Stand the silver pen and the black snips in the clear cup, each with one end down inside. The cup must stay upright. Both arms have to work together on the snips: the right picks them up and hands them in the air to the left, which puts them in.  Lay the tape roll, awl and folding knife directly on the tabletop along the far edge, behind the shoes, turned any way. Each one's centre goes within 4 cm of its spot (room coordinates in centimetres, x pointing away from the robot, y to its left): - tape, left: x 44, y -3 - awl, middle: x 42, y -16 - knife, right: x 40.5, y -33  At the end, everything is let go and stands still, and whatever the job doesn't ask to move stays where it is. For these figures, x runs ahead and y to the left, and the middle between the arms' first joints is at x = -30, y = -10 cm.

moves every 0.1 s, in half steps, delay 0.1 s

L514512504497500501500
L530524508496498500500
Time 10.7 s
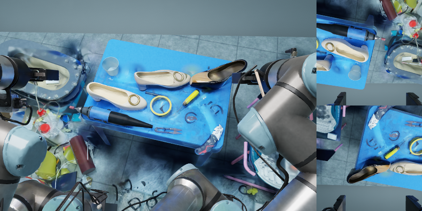C567 R565649331500587549400500500088 L414650335503588547400501504088

L562550518491496499494
L588572524487496499494
L620596533482494499488
L642614539479492500488
L658626544477492500486
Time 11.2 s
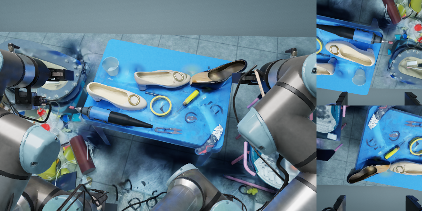C567 R565649331500587549400500500088 L424657338503590543400502503083

L666634544477490500489
L673638546474490501486
L675640545474490501489
L675642545474490501486
L675642545475492499488
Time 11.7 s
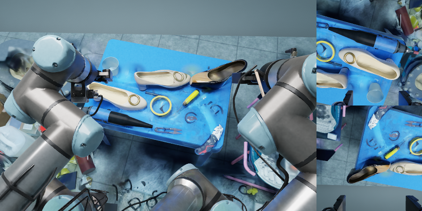C567 R565649331500587549400500500088 L448677345501595531400502497068

L675642545475492499486
L677640546475492499489
L677640546475490499486
L677640546475490499489
L677640546475490499487
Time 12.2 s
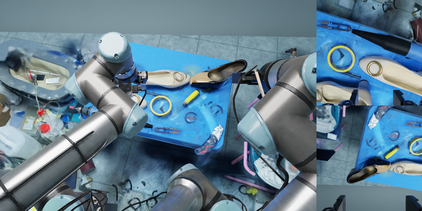C567 R565649331500587549400500500088 L475698352500598518400501493054

L677640546475490499489
L665630543477492500488
L652622541478492498491
L624598533482494499492
L599580525487494499494
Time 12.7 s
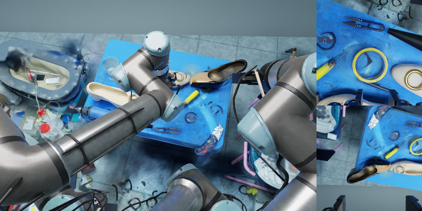C567 R565649331500587549400500500088 L500718358500600505401500488041

L566552518491496499500
L542532511494498499500
L524516507
L512508503
L506504501
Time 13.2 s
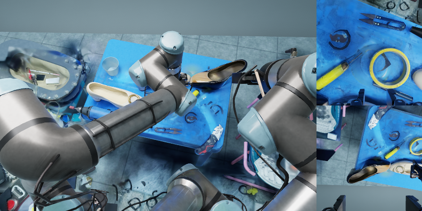C567 R565649331500587549400500500088 L510726361500600500401500486036

L503502502
hold
hold
hold
hold
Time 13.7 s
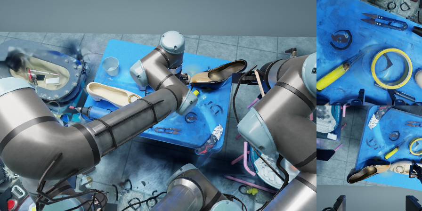C567 R565649331500587549400500500088 L510727361500600500401500486036

hold
L501514491
L502530485
L504562470
L507590456
L506608457
L504620461
L503608472
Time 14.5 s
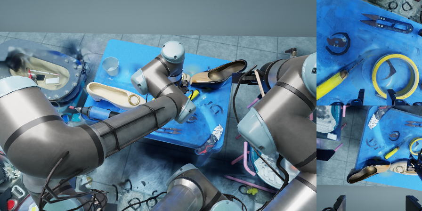C567 R565649331500587549400500500088 L511736357501600500401501486036

L502594480
L500572488
L500556493
L499540495
L500528496
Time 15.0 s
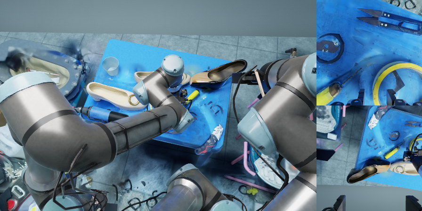C567 R565649331500587549400500500088 L511749355501600500401501486036

L499520497501500503464
L499514497501500503464
L499508497501500503464
L499506497
L499504497500500500473
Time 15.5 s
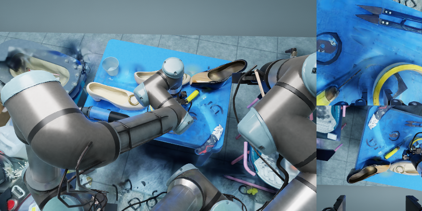C567 R565649331500587549400500500088 L511752355500600500401500486020

L499502497500500500487
L499502497500500500491
L499502497500500500491
L499502497500500500491
hold
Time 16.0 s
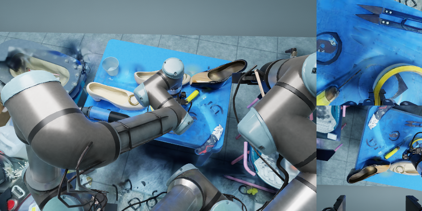C567 R565649331500587549400500500088 L511752355500600500401500486009

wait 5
L499482497
L499462497
L498420499
L501378503
L494340518
L489316535
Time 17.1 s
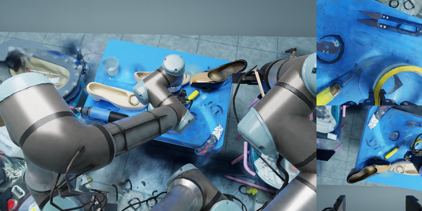C567 R565649331500587549400500500088 L511744355500600500401500486009

L473320574
L458330610
L444372646
L434408675
L429452692
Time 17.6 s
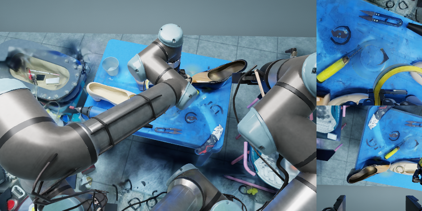C567 R565649331500587549400500500088 L507720367500600500401500486009

L424482704
L421504709
L420518711
L421538706
L422554704
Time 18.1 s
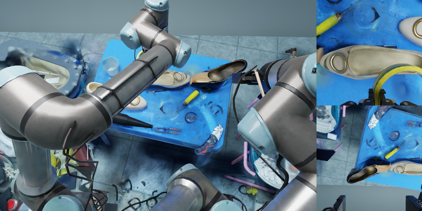C567 R565649331500587549400500500088 L497717397500600500401500486009

L433594674
L442628647
L460650599
L475660562
L485640533
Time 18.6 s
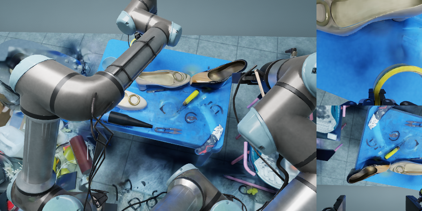C567 R565649331500587549400500500088 L488732422500600500401500486009

L493618517
L494590506
L496568502
L497546501
L497532501
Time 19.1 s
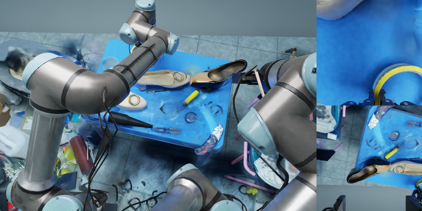C567 R565649331500587549400500500088 L487749425500600500401500486009

L497520501497500501527
L497512501497500501527
L497506501497500501527
L499502502500500500527
L498500499500500500522
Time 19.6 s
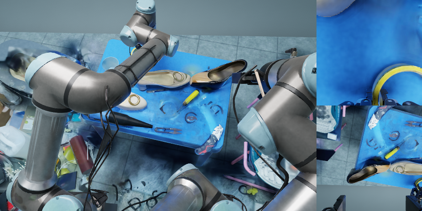C567 R565649331500587549400500500088 L486752425500600500401500486029

L500500500500500500507
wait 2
R498518496497504501500 L498480499
R495536492494510503500 L498460499
R491576483487520506500 L483424485504500498500
R486608476482528508500 L470388476506500497500
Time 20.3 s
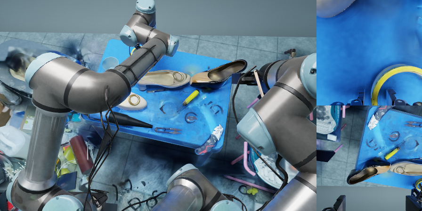C567 R565651331500588547400499502088 L486750424499600499401499486036

R482646468473538510493 L435376448513502494500
R478674462468546511493 L405374421518504490500
R477694456465550512489 L379380401521504487500
R474708454464554514489 L364386388525504485500
R473714452462556513491 L356392378526506483500
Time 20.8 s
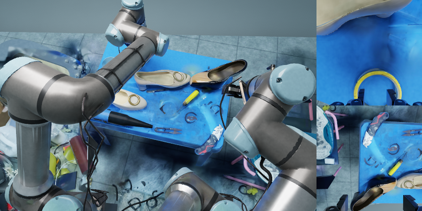C567 R562675326504594533403495524080 L474732415504600507401505487036

R473716452462556513492 L352394373528506484500
R471716451462556513492 L350396372528506484500
R471716451462556513493 L348398371528506484500
R475700453465552512494 L348398371528506484500
R475684455467548513494 L348398371528504484500
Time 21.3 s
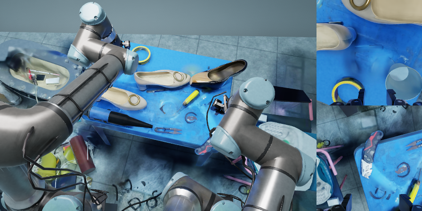C567 R559704319504599515413496549071 L453718398512597519401514491036

R480648463473538510500 L348398371528504484504
R482618471479530508500 L348398371528504484500
R489578480485520505500 L350398372528506484505
R491548488491512504500 L350398372530506485505
R495528492495506501500 L361406381527506486500
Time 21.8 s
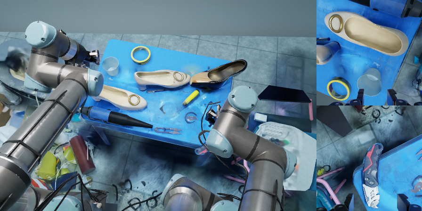C567 R556725315500600502424499565067 L430703379521592532403523496039

R498514496 L372412390526504487500
R499508497 L398430410520504489500
R499504497 L420444427517502491500
L448462451510502494500
L469478470506502497500
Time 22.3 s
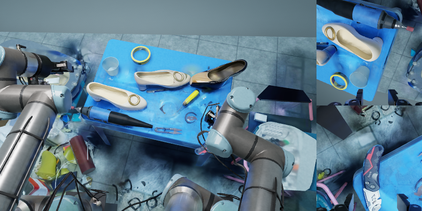C567 R555728314500600500426500567067 L412691364528586543405530502041

L484488484
L493494491
L498496496
hold
hold
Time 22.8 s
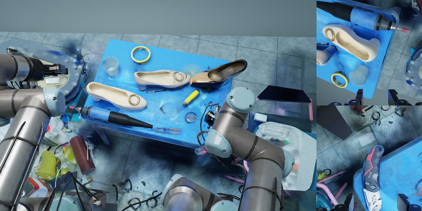C567 R555728314500600500426500567067 L409689361529585544405531503041

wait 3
R496514495
R492530490500502500500
R485562482500504500500
R477590475
R479608476
R481616477500504500500
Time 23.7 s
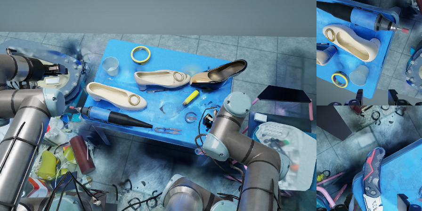C567 R554736312500600500426500568067 L409688361529585544405531503041

R487604483
R491588488
R495570492
R498554496
R498538499
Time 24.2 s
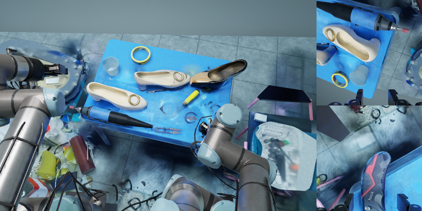C567 R552749310500600500427500569067 L409688361529585544405531503041

R498528499
R498518499500500500460
R498512499500500500460
R498508499500500500460
R498504499
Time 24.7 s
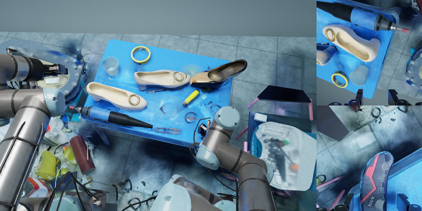C567 R552753310500600500427500569060 L409688361529585544405531503041

R500504500500502500460
R500502500500502500460
R500502500500502500460
R499502497500500500460
hold
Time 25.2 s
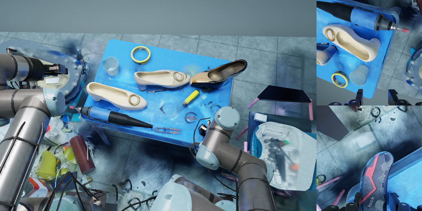C567 R552753310500600500427500569045 L409688361529585544405531503041

hold
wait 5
R498484499
R498466499
R499430518499506502490
R500400539500510500490
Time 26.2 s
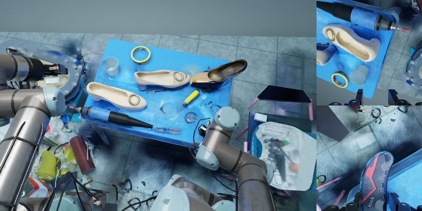C567 R552751309500600500427500569045 L409688361529585544405531503041

R495388583500520500490
R493382619500530500490
R488396655500538500490
R488410678500544500490
R485426695500548500490
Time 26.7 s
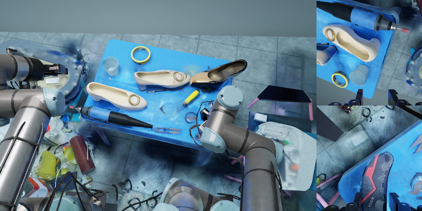C567 R551736322500600500435500576045 L409688361529585544405531503041

R484438704500550500490
R483448710500550500490
R484452713500550500490
R484456713500550500490
R484456713500550500490
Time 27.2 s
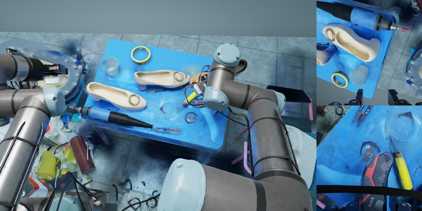C567 R549726353500600500457500590045 L409688361529585544405531503041

R484458713500552500490
R484458713500552500490
R484468713500552500490
R483478715500552500490
R484516704500550500490
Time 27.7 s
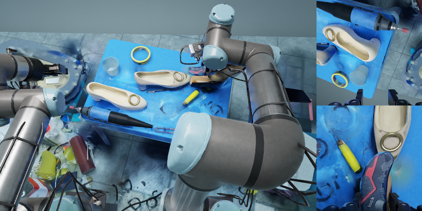C567 R547719385500600500482500598045 L409688361529585544405531503041

R485550695499548502490
R488604646499536502490
R490646603499524502490
R494662561500514500490
R497664533500508500490
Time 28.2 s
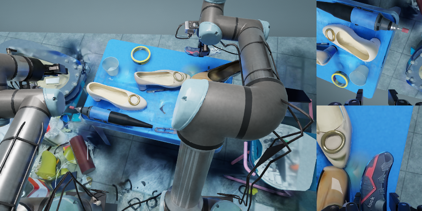C567 R545729410500600499504501600045 L409688361529585544405531503041

R497640517
R497618505
R499590502
R498568499
R498548499
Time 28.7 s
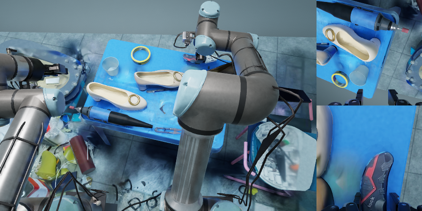C567 R545748413500600500506500600045 L409688361529585544405531503041

R498534499
R500524500500500500522
R500516500500500500522
R500512500500500500522
R501508498500500500522
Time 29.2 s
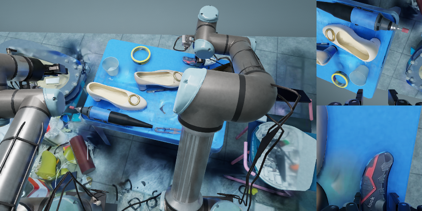C567 R545752413500600500506500600049 L409688361529585544405531503041

R499506497500500500517
R499506497
hold
hold
hold
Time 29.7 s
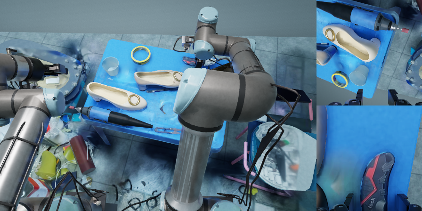C567 R545753413500600500506500600067 L409688361529585544405531503041

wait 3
R500480500
R500462500
R497428485500492500500
R494398471500484500500
R487386427500464500494
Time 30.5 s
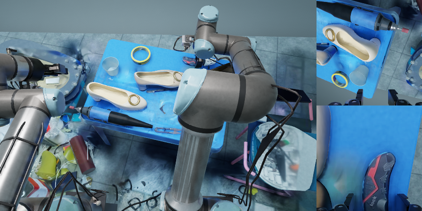C567 R545750412500600499505501600067 L409688361529585544405531503041

R478386387500448500494
R472402351500432500489
R467418327500420500489
R464436312502414501489
R461448306502410501491
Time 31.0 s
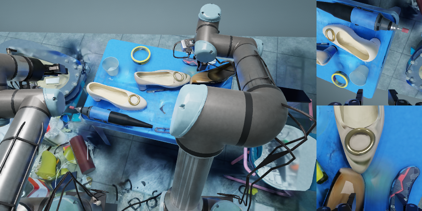C567 R542735395500600499478501598059 L409688361529585544405531503041

R464460316502416501491
R467468332502422501492
R473476364501436498495
R478480392501450498495
R486486429501466498500
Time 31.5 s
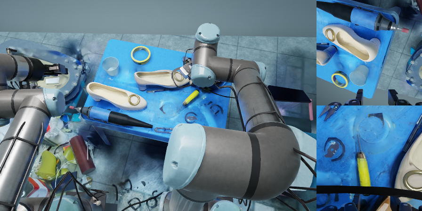C567 R536729368500600499438500578047 L409688361529585544405531503041

R490490457500480500500
R495494476500490500500
R497496489
R499498495
hold
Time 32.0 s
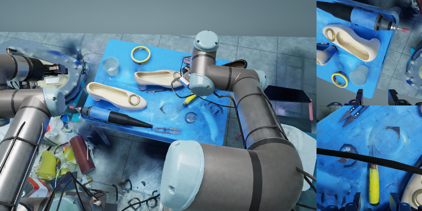C567 R535728362500600499431501573047 L409688361529585544405531503041

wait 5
R501516503
R500532504
R499564506
R499594506
R497608505
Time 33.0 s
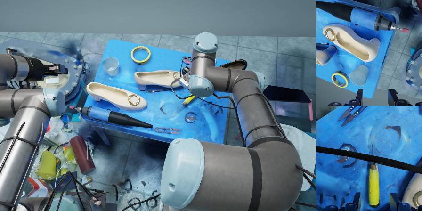C567 R535731363500600500431500573047 L409688361529585544405531503041

R498616503
R499602502
R500586500
R500568500
R500554500
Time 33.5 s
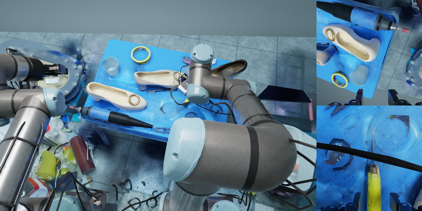C567 R535747363500600500431500573047 L409688361529585544405531503041

R500538500
R500528500
R500518500500500500460
R500514500500500500460
R501510498500500500460
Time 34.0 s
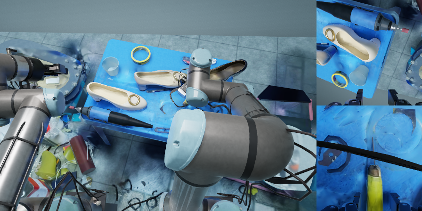C567 R535751363500600500431500573047 L409688361529585544405531503041

R501506498
R501504498500500500468
R501504498500500500476
R499504497500500500476
R499504497500500500476
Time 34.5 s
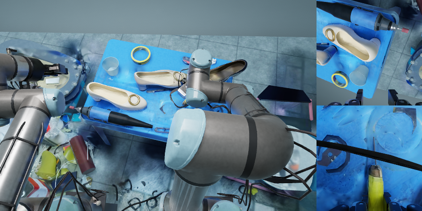C567 R535752363500600500431500573024 L409688361529585544405531503041

R499504497
hold
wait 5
R499484497
R499464497
R493428517
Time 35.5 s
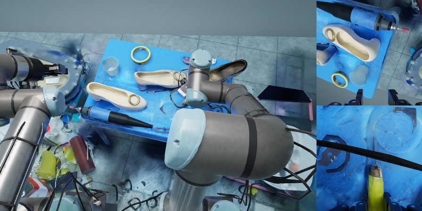C567 R535752363500600500431500573024 L409688361529585544405531503041

R484396539
R467380580
R449376614
R434388647
R425404667
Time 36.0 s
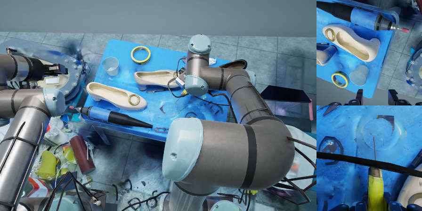C567 R531738371500600500431500573024 L409688361529585544405531503041

R417424681
R412436689
R409460695
R410478697
R420534671
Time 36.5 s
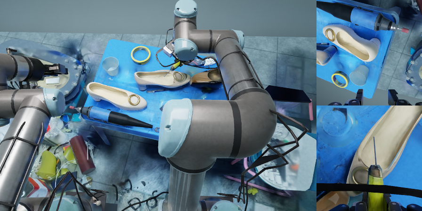C567 R518726401500600500431500573024 L409688361529585544405531503041

R434584644
R455620596
R472642560
R485628533
R493610517
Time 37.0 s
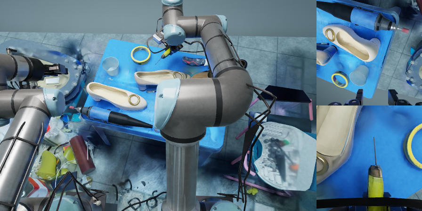C567 R510738418500600500431500573024 L409688361529585544405531503041

R496586507
R497568501
R497548501
R500534500
R500522500500500500522
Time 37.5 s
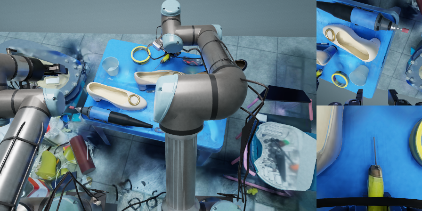C567 R510750419500600500431500573024 L409688361529585544405531503041

R500514500500500500522
R500510500500500500522
R500506500500500500522
R500504500498500499516
hold
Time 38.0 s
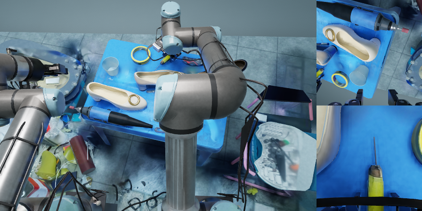C567 R510752419500600500431500573046 L409688361529585544405531503041

hold
hold
hold
hold
hold
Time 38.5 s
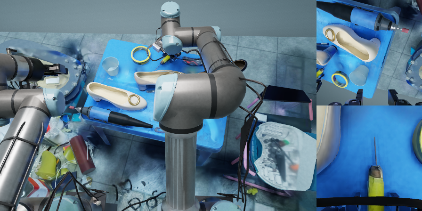C567 R510753419500600499431501572046 L409688361529585544405531503041

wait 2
R501480498 L516506500499500502500
R501460498 L532514500498502503500
R512424479501504503500 L566528499495504509500
R524390463501508505500 L596540498493506512500
R550378423502518508500 L631554498491508516505
R573380388503526511500 L658564500489510519505
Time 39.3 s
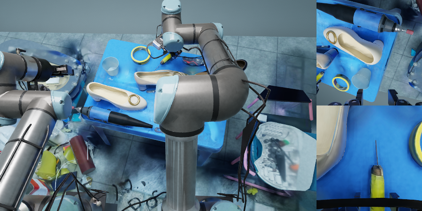C567 R511743416499600499433500574046 L418692361526587542404527504041

R590386358504532514500 L677572499490510522507
R600394341503534515500 L687576498489512523507
R606400331504536516500 L694580498489512523507
R607402326504538516500 L697582497489512523500
R609404323504538516500 L697584497489512523505
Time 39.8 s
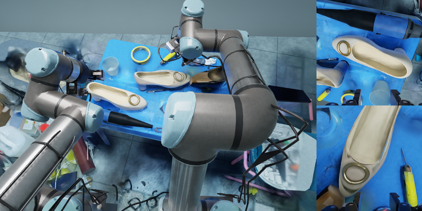C567 R526727394492600501446494584046 L445703361519592535402517508048

R609406323504538516500 L698586498489512523500
R609406323504538516500 L697588500489512523505
R607408322503538518500 L694594501489512523500
R600414334503536515500 L674600505490512522500
R591422345503532515500 L653604509491510520500
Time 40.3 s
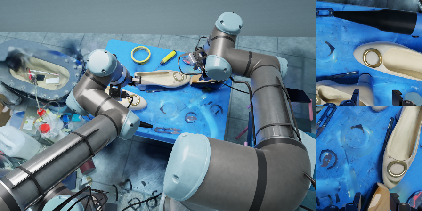C567 R541713371485599505463489592046 L471715361510595529401507513053

R574438374503526511500 L610598511492508514500
R559450400501522510500 L575588514495504509500
R537468433501514505500 L545564510
R522480459501508503500 L524542507
R510490478 L514522504
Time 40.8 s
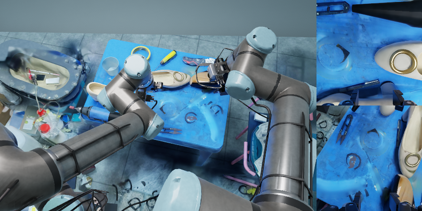C567 R552704353480598509476487596046 L486728363505597525401500516054

R504496489 L508512502
R503498495 L504506500
R502500497
hold
hold
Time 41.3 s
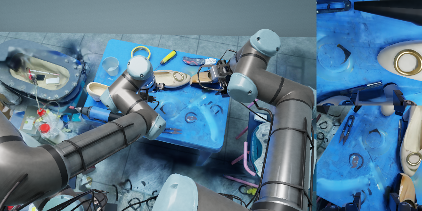C567 R553703351480598509477487596046 L488731363504597525401500516054

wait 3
L500512504
L500524507
L502552513
L502578517
L501594519
L501604522
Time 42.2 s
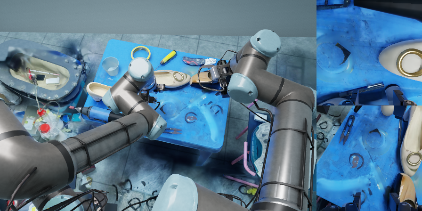C567 R553703351480598509477486596046 L488737365504597525401500517054

L501592519
L500580516
L501562514
L500550512
L501540510
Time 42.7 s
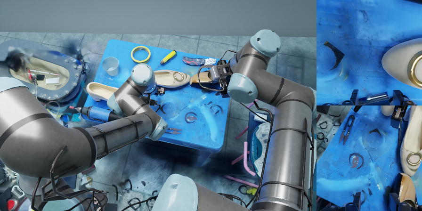C567 R553703351480598509477486596046 L489748367504597525401500517054

L499530509
L500522507
L500516504
L506510501
L512506500
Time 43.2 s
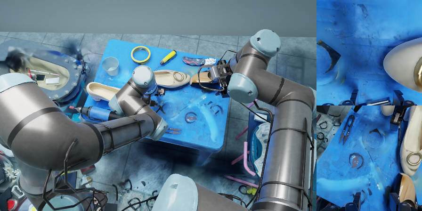C567 R553703351480598509477486596046 L489752369504597525401500517054

L518504490500510500500
L523502481500518500500
L524502475500526500500
L525502469500532500500
L526500467500534500500
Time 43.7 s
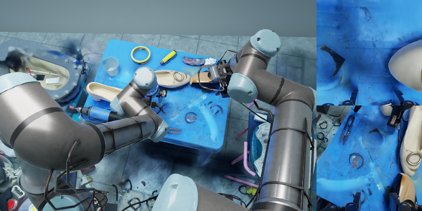C567 R553703351480598509477486596046 L491753367505597525403500522054

L526500467500536500500
L526500467500536500500
L526500467500536500500
L525500469500536500500
L525500469500536500500
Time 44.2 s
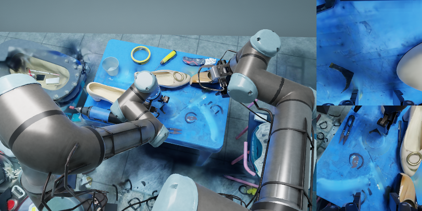C567 R553703351480598509477486596046 L496753362510597523409500541054

L525500469501536498500
L525500469501536498500
L519500476501528498500
L515498483500520500500
L508498491500512500500
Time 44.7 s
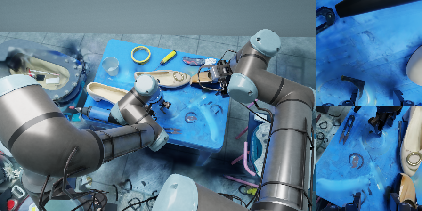C567 R553703351480598509477486596046 L499753357514597521417500556054

L505498496500506500500
L502500497
hold
hold
hold
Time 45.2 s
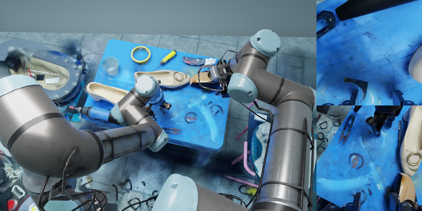C567 R553703351480598509477486596046 L500753357515597521419500559054

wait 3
L498484503500500500472
L497468505500500500472
L490454513510490499460
L483444520520480498460
L476450530534466497460
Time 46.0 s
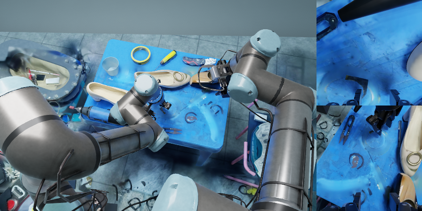C567 R553703351480598509477486596046 L499749357515596523418499557031

L471460534546456497469
L468470539556448496480
L466478543561442494485
L466480543564440494490
L464484541564440494500
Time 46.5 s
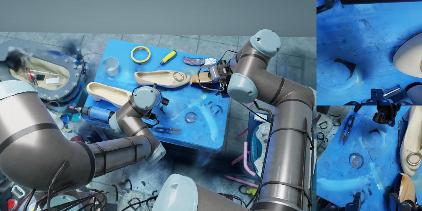C567 R553703351480598509477486596046 L495744363507586550406489533000

L465488540559444495500
L466492538551450495500
L470500536540462496500
L471508534529472498500
L479510525517484498500
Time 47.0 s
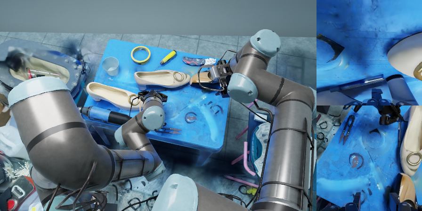C567 R553703351480598509477486596046 L490743369494571570401486506000

L485510517510490499500
L491506511504496500500
L494504506
L495502504
L498502503
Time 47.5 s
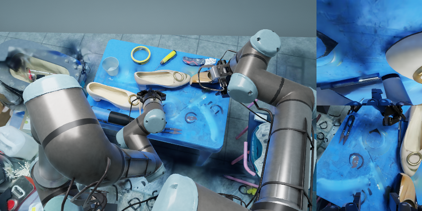C567 R553703351480598509477486596046 L488744371491567574401486500000

hold
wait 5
L501504503
L502508508
L501516514
L500520523
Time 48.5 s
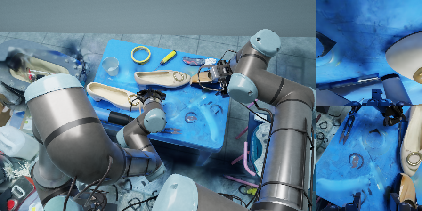C567 R553703351480598509477486596046 L488745372490567574401486500000

L499524525
L497526528
L498524527
L498520522
L499516518
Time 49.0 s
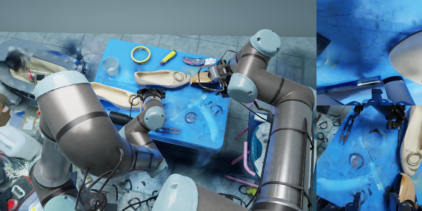C567 R553703351480598509477486596046 L488748375490567574401486500000

L500512512
L501508503
L503504495
L506504482497496498500
L509504473493494496500
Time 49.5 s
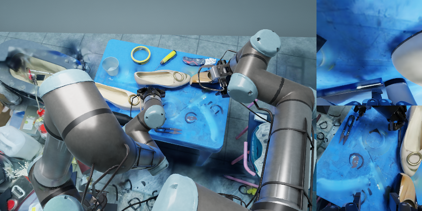C567 R553703351480598509477486596046 L488749377490567574401486500000

L512504463486490492500
L517502459479486488500
L519504456472482484500
L522504455466478482500
L526502455466476480500
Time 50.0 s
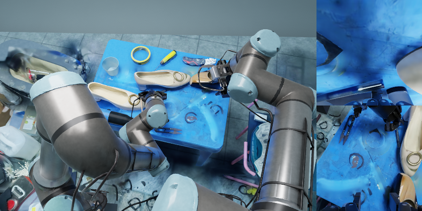C567 R553703351480598509477486596046 L490750371489574566401491494000

L527502458466474480500
L529500459469474482500
L529500462473474482500
L527500465476476486500
L527500470479478488500
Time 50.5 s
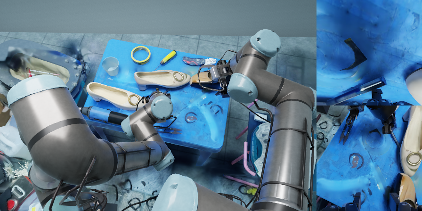C567 R553703351480598509477486596046 L494751365489585552402498482000

L519498479485484494500
L514498485491490495500
L507482492495494497500
L504466498
L500448496498508499514
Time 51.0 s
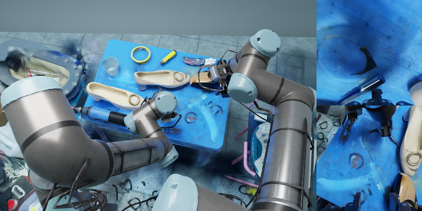C567 R553703351480598509477486596046 L496750363488588546403500476000

L498434492500518500500
L495434481500536500510
L493436468500552500510
L492440458500568500510
L493440452500578500500
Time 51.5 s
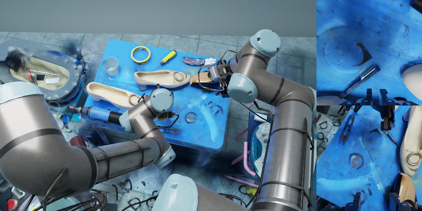C567 R553703351480598509477486596046 L496742361494588547401500488013

L494442448500584500513
L495444446501586498515
L494448450501578498515
L494454455501572498512
L495462462501556498510
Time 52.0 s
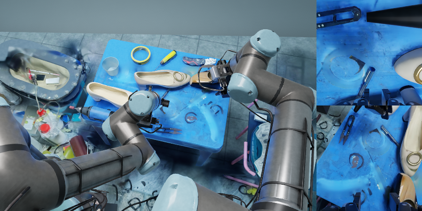C567 R553703351480598509477486596046 L495733353515589544406500533025

L497470470501544498507
L498480480500530500500
L498488487500518500500
L500494493500510500500
L498496496
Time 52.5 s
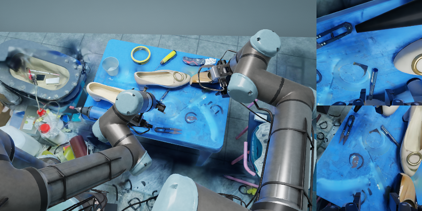C567 R553703351480598509477486596046 L494730349523588541414500550032

L499498497
hold
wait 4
L502516508500502500500
L504530514500506500500
L509560528500510500500
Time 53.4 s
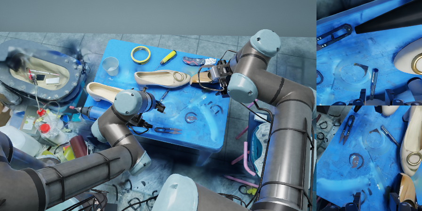C567 R553703351480598509477486596046 L494730349524588540414500552032

L513584540500514500500
L518596548500512500500
L522602550500510500500
L521590543500508500500
L519576534
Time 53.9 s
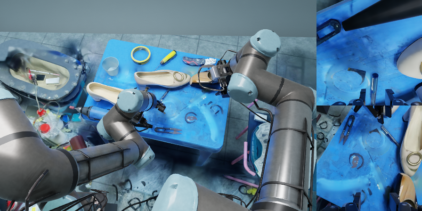C567 R553703351480598509477486596046 L496741355526589538417500556032

L516558528
L513546521
L511532516
L507524511
L505514508
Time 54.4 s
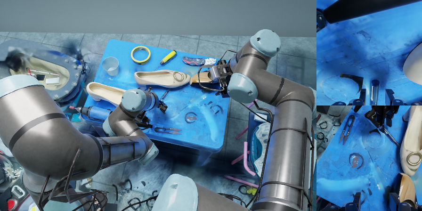C567 R553703351480598509477486596046 L498751359527589538418500558032

L504510505
L502506504501500498468
L502504504501500498468
L502502504501500498468
hold
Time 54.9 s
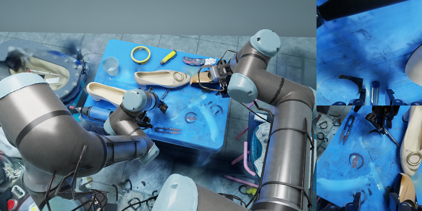C567 R553703351480598509477486596046 L499752359527588538418500558027

L502502501500500500477
L500500500500500500488
L500500500500500500488
L500500500499500502488
L500494493492500505490
L500486488487500511490
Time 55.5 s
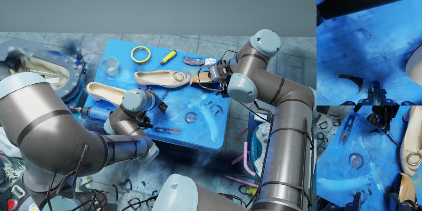C567 R553703351480598509477486596046 L499752359527588538418500558011

L500470477473500519490
L500454468463500527490
L497430459461500526490
L489410452465500524490
L475376439476500516490
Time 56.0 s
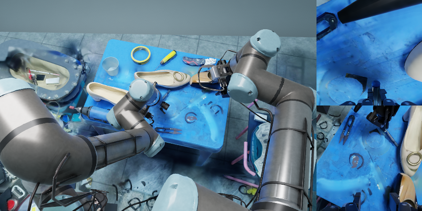C567 R553703351480598509477486596046 L499746355517596523418500558011

L463350429485500510490
L443328434489498507490
L427314443489498507490
L400322485480498514490
L379336524469498521490
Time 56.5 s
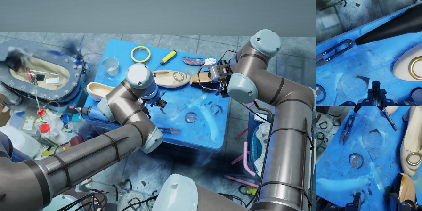C567 R553703351480598509477486596046 L493726347511598516418500557011

L361366571459496527490
L352390606451496532490
L347416630447496534490
L347434647445496535490
L346448655442496536490
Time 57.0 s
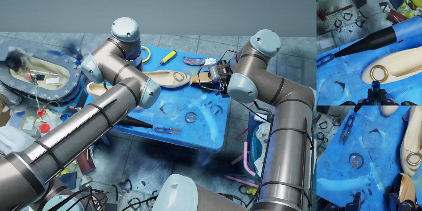C567 R553703351480598509477486596046 L473706358497600495417500556011

L346456660442494536490
L345470664441494537490
L345484664441494537490
L364518645449496532490
L380550625455498529490
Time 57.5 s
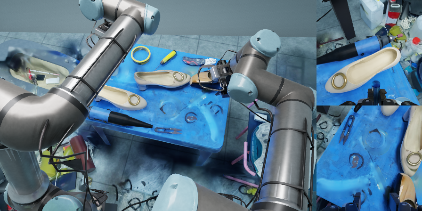C567 R553703351480598509477486596046 L451701383478591466415500553011

L415566585470498519490
L445574554481500512490
L469558528489500507490
L485538514495500504490
L493522508
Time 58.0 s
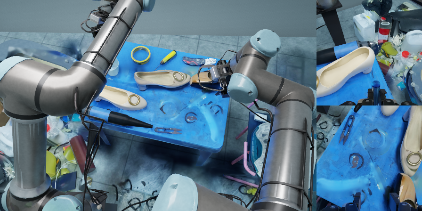C567 R553703351480598509477486596046 L438709395470582452415500553011

L496510502
L499504502
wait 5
L500516500
L500532500
L500556500
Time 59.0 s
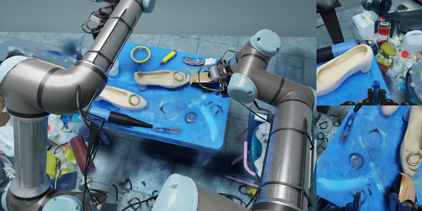C567 R553703351480598509477486596046 L438711396469582451415500553011

L500576500
L500588500
L500592500
L500582500
L500570500
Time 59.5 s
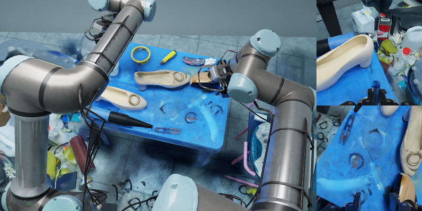C567 R553703351480598509477486596046 L438724396469582451415500553011

L500556500
L500544500
L500532500
L500524500
L500516500499500497516
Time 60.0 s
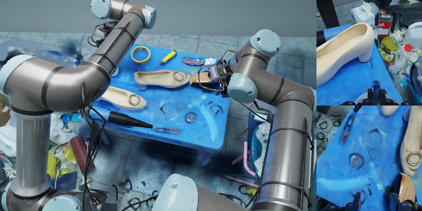C567 R553703351480598509477486596046 L438730396469582451415500553011

L500510500499500497516
L500506500498500499516
L500504500500500500517
L500502500500500500514
hold
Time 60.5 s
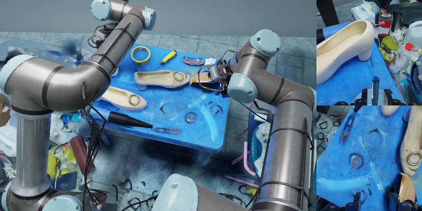C567 R553703351480598509477486596046 L438732396470582451415500553027

hold
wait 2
R485508489498504499500 L503480506
R472516481497508498500 L508462514501498498500
R440534460494514494500 L504428521509486484500
R414550445493520491500 L501404526516474472500
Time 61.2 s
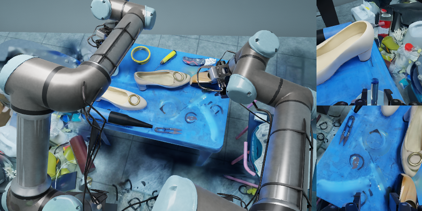C567 R551704350481598509478487597046 L438731397470582451415500552028

R384566425490528485500 L491390523527460458506
R363580410490534482500 L484378523535448449506
R348588399488536481500 L477380519539442442508
R341594392487538479500 L473386514541438438508
R347590396488536481500 L468392511543436435508
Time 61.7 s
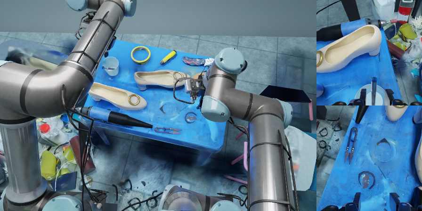C567 R534714339489599506492493599046 L437716400498591459407513534032

R358584403488534481500 L466396510543436435506
R385568419490528485500 L465406508541440438506
R408556435493522489500 L468414507538446443506
R440538456495516492500 L475430504531456455500
R464524474498510496500 L480444502523466465500
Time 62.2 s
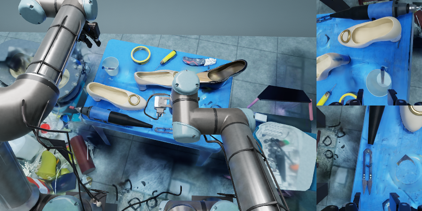C567 R514725326498600501508499600046 L432702402538591485409539510039

R480514486499506497500 L486462501516478477500
R491508492 L491476499509486484500
R495504497 L496484500505494491500
R497502498 L497490501503496495500
L498494499
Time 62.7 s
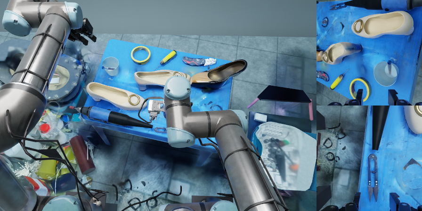C567 R511728323499600501511500599046 L430696402550587497413550503041

L500494500
L500496500
hold
hold
hold
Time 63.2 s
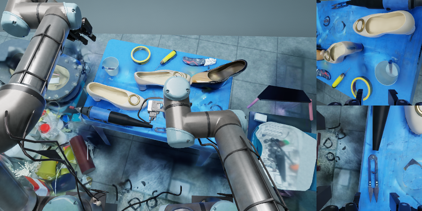C567 R510728323500600500511500599046 L430696402551586498414551502041

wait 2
R502516501
R499532502
R498566503
R495594504
R496608502
R496616502
R497602501
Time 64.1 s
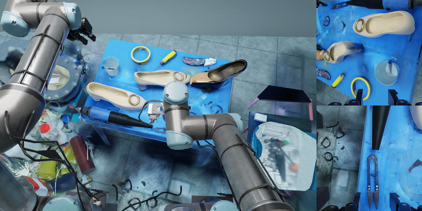C567 R510740324500600500511500599046 L430696402551586498414551502041

R498586499
R498566499
R498552499
R498536499
R498526499
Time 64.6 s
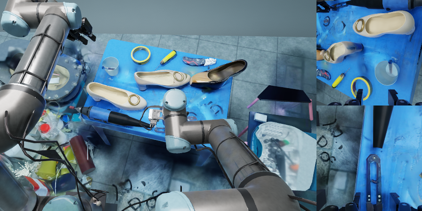C567 R510750324500600500511500599046 L430696402551586498414551502041

R498516499
R498510499
R498506499498498499460
R498504499498498499460
R498502499498500499460
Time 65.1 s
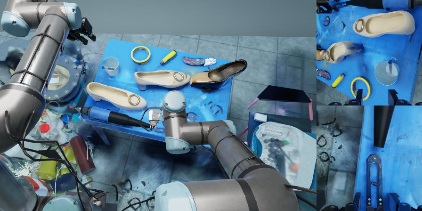C567 R510753324500600500511500599046 L430696402551586498414551502041

hold
R502498501500500500469
R502498501500500500474
R502498501500500500474
R502480501500500500474 L513500489
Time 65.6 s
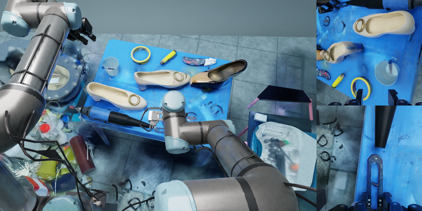C567 R510753324500600499511501599027 L430696402551586498414551502041

R502462501 L527500478501498498500
R501422505501500503490 L554500455501496494500
R499390509501498505490 L576498438501494491500
R497366540501492526490 L606498414501492487500
R494352569500486547490 L628498397500490484500
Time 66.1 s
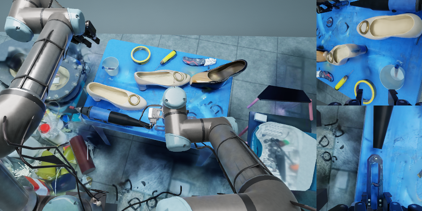C567 R510743325498600499510501599027 L437696396553585499415553501041

R493364598500480567490 L645498383501488482500
R493380619500476579490 L655498375502488480500
R493398630499474588490 L659498371500486479500
R493410638500474591490 L661498367500486479500
R496422630500476586490 L661498367500486479500
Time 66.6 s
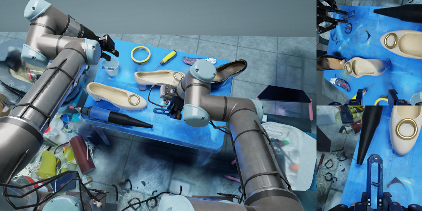C567 R509727338467594496499504600027 L457696381560580503420560497041

R498432622502480580490 L661498367500486479500
R501446598502484564490 L648498378502488480500
R501458577503488550490 L635498389501490482500
R502472552501492533490 L607498409501492487500
R500484532501496522490 L584498429500494488500
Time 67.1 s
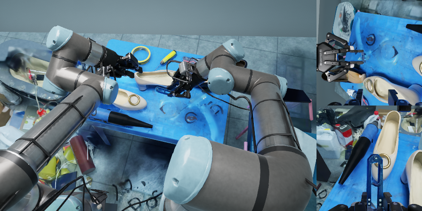C567 R508717355435575491487501599027 L480696363567574508427568492041

R501492519500498512490 L553498453500496493500
R499496509 L533498471
R500500504 L516498484
L507498492
L502498497
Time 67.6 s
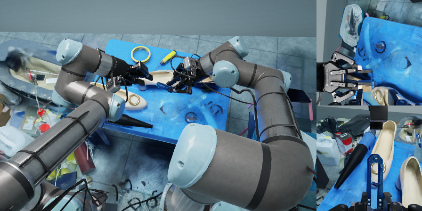C567 R508715358430570490486500599027 L489696355570571509430570490041

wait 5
L510510503
L519520507497502501500
L537538508
L549552511
L556556512
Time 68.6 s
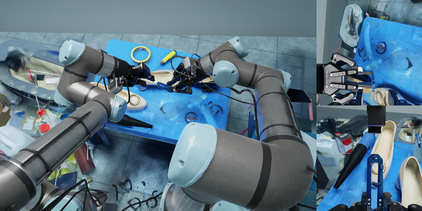C567 R508716358430570490486500599027 L492699356570571508430570490041

L557556510
L547550507
L539542504
L527530502
L520522502
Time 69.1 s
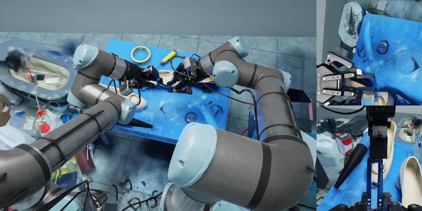C567 R508716358430570490486500599027 L499706357570571508430570490041

L512514500498502499460
L509510501498502499460
L504508500498502499460
L503504502
L502502501500500500468
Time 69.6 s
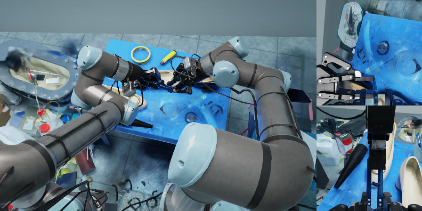C567 R508716358430570490486500599027 L500707357570571507430570490017

L501502503500500500482
L499502502500500500495
L499502502500500500495
R500498500500500500529 L499502502499500502495
R500498500500500500529
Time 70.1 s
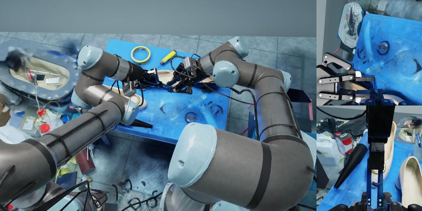C567 R508716358430570490486500599027 L500707357570571507430571490005

R502498501500500500529
R502498501500500500529
R512486503500500500521
R525476505500500500506
R550454506 L487488499
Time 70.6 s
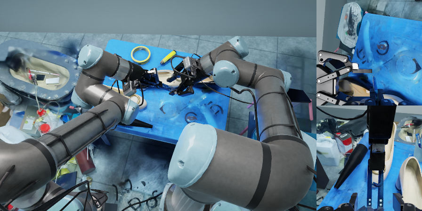C567 R508715358430570490486500599055 L500708357570571507429570490005

R570436507 L475474499
R598416502 L441460517503508506495
R620404496 L415448534505514512495
R627406489 L382446563507526523495
R627414482 L360444585510534531495
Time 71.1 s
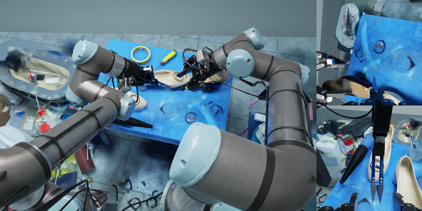C567 R519705358430570490486500599055 L494704359568573505427568492005

R607432479 L343450605510542538495
R587448482 L335454619511548544495
R559466486 L331462626510550546495
R537480492 L329464629509552547495
R519488495 L328468631511554548495
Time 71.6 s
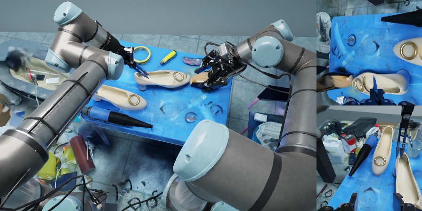C567 R535695356430570490486500599055 L470697377550587496414550515005

R511494497 L329472634511554548495
R505498499 L328486635511554548495
L329498636511554548495
L352530617510546543495
R497502501 L377558599508538535495
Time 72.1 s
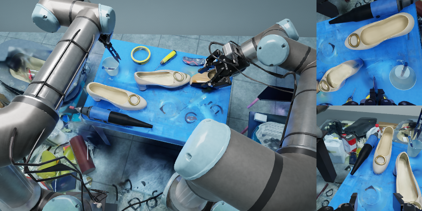C567 R537694355430570490486500599055 L444694397524597492413526542005

R496502500 L414570568505526524495
R496502500 L447574543503516515495
R496502500 L470558524502508508495
R496502500 L486538512
L492524505
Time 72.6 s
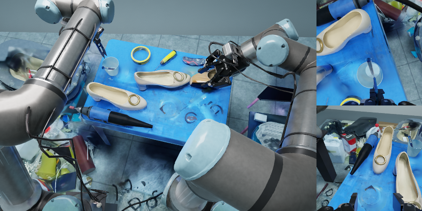C567 R537694356430570490486500599055 L434703406513599492416516552005

L496514502
L497508501
L497506501
L497504501
hold
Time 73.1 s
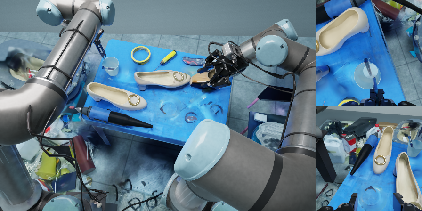C567 R536694356430570490486500599055 L434705406513599492416515552005

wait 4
L506514497501500505495
L512528495506500510495
L515552495507500511495
L516570493507502511495
L513580494505500508495
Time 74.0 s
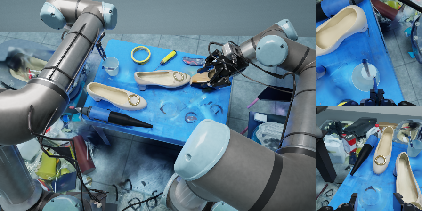C567 R536694356430570490486500599055 L434709406510599493416512552005

L510588494
L508578498
L506572497
L505556499
L504546498
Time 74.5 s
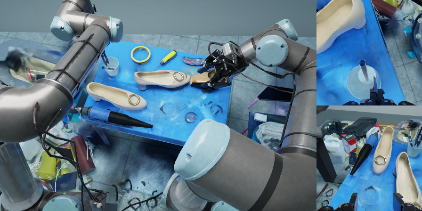C567 R536694356430570490486500599055 L435720405507600495415509552005

L503532499
L503524499
L503514499500502500540
L503510499500502500540
L503506499500502500540
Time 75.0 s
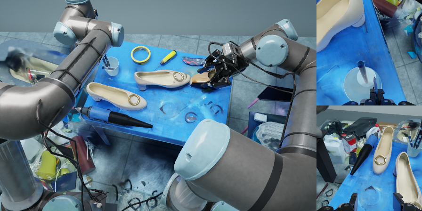C567 R536694356430570490486500599055 L436725405507600495415509552005

L503504499500500500540
L503502499500500500533
L503500499500500500519
hold
hold
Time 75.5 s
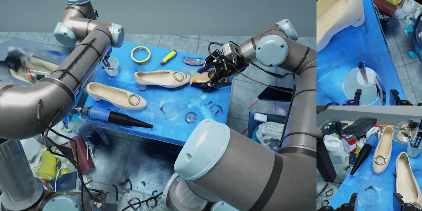C567 R536694356430570490486500599055 L436726405507600495415509553045

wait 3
L499480502
L496460502
L492418505
L491378507
L488354509
L486338508
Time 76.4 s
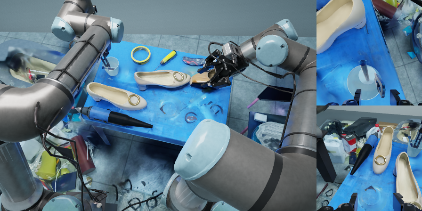C567 R536694356430570490486500599055 L436718405507600494416509553046

L487356506
L488376505
L491414504
L492444502
L495468501
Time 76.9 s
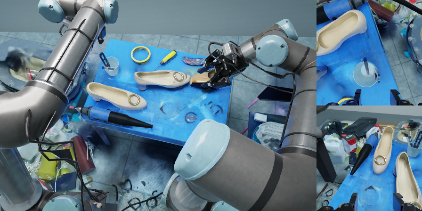C567 R536694356430570490486500599055 L434699406507600494416509553046

L496482500
L496490500
L497494501
L497496501
hold
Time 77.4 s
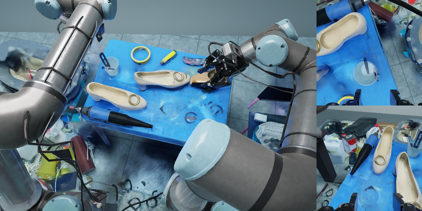C567 R536694356430570490486500599055 L434696406507600495416509553046

hold
hold
hold
hold
hold
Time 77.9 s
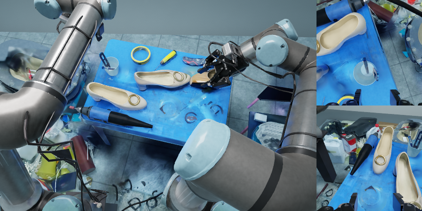C567 R536694356430570490486500599055 L434696406507600495415509553046

hold
hold
hold
hold
hold
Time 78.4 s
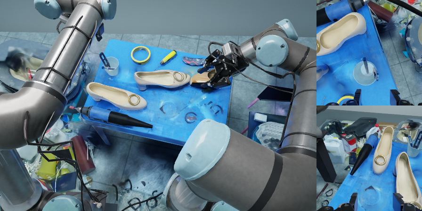C567 R536694356430570490486500599055 L434696406507600495415509553046

hold
hold
hold
hold
hold
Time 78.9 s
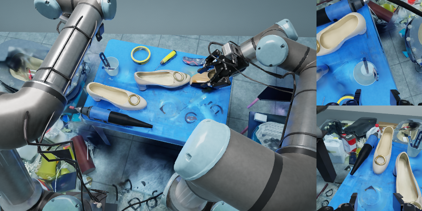C567 R536694356430570490486500599055 L434696406507600495415509553046

done
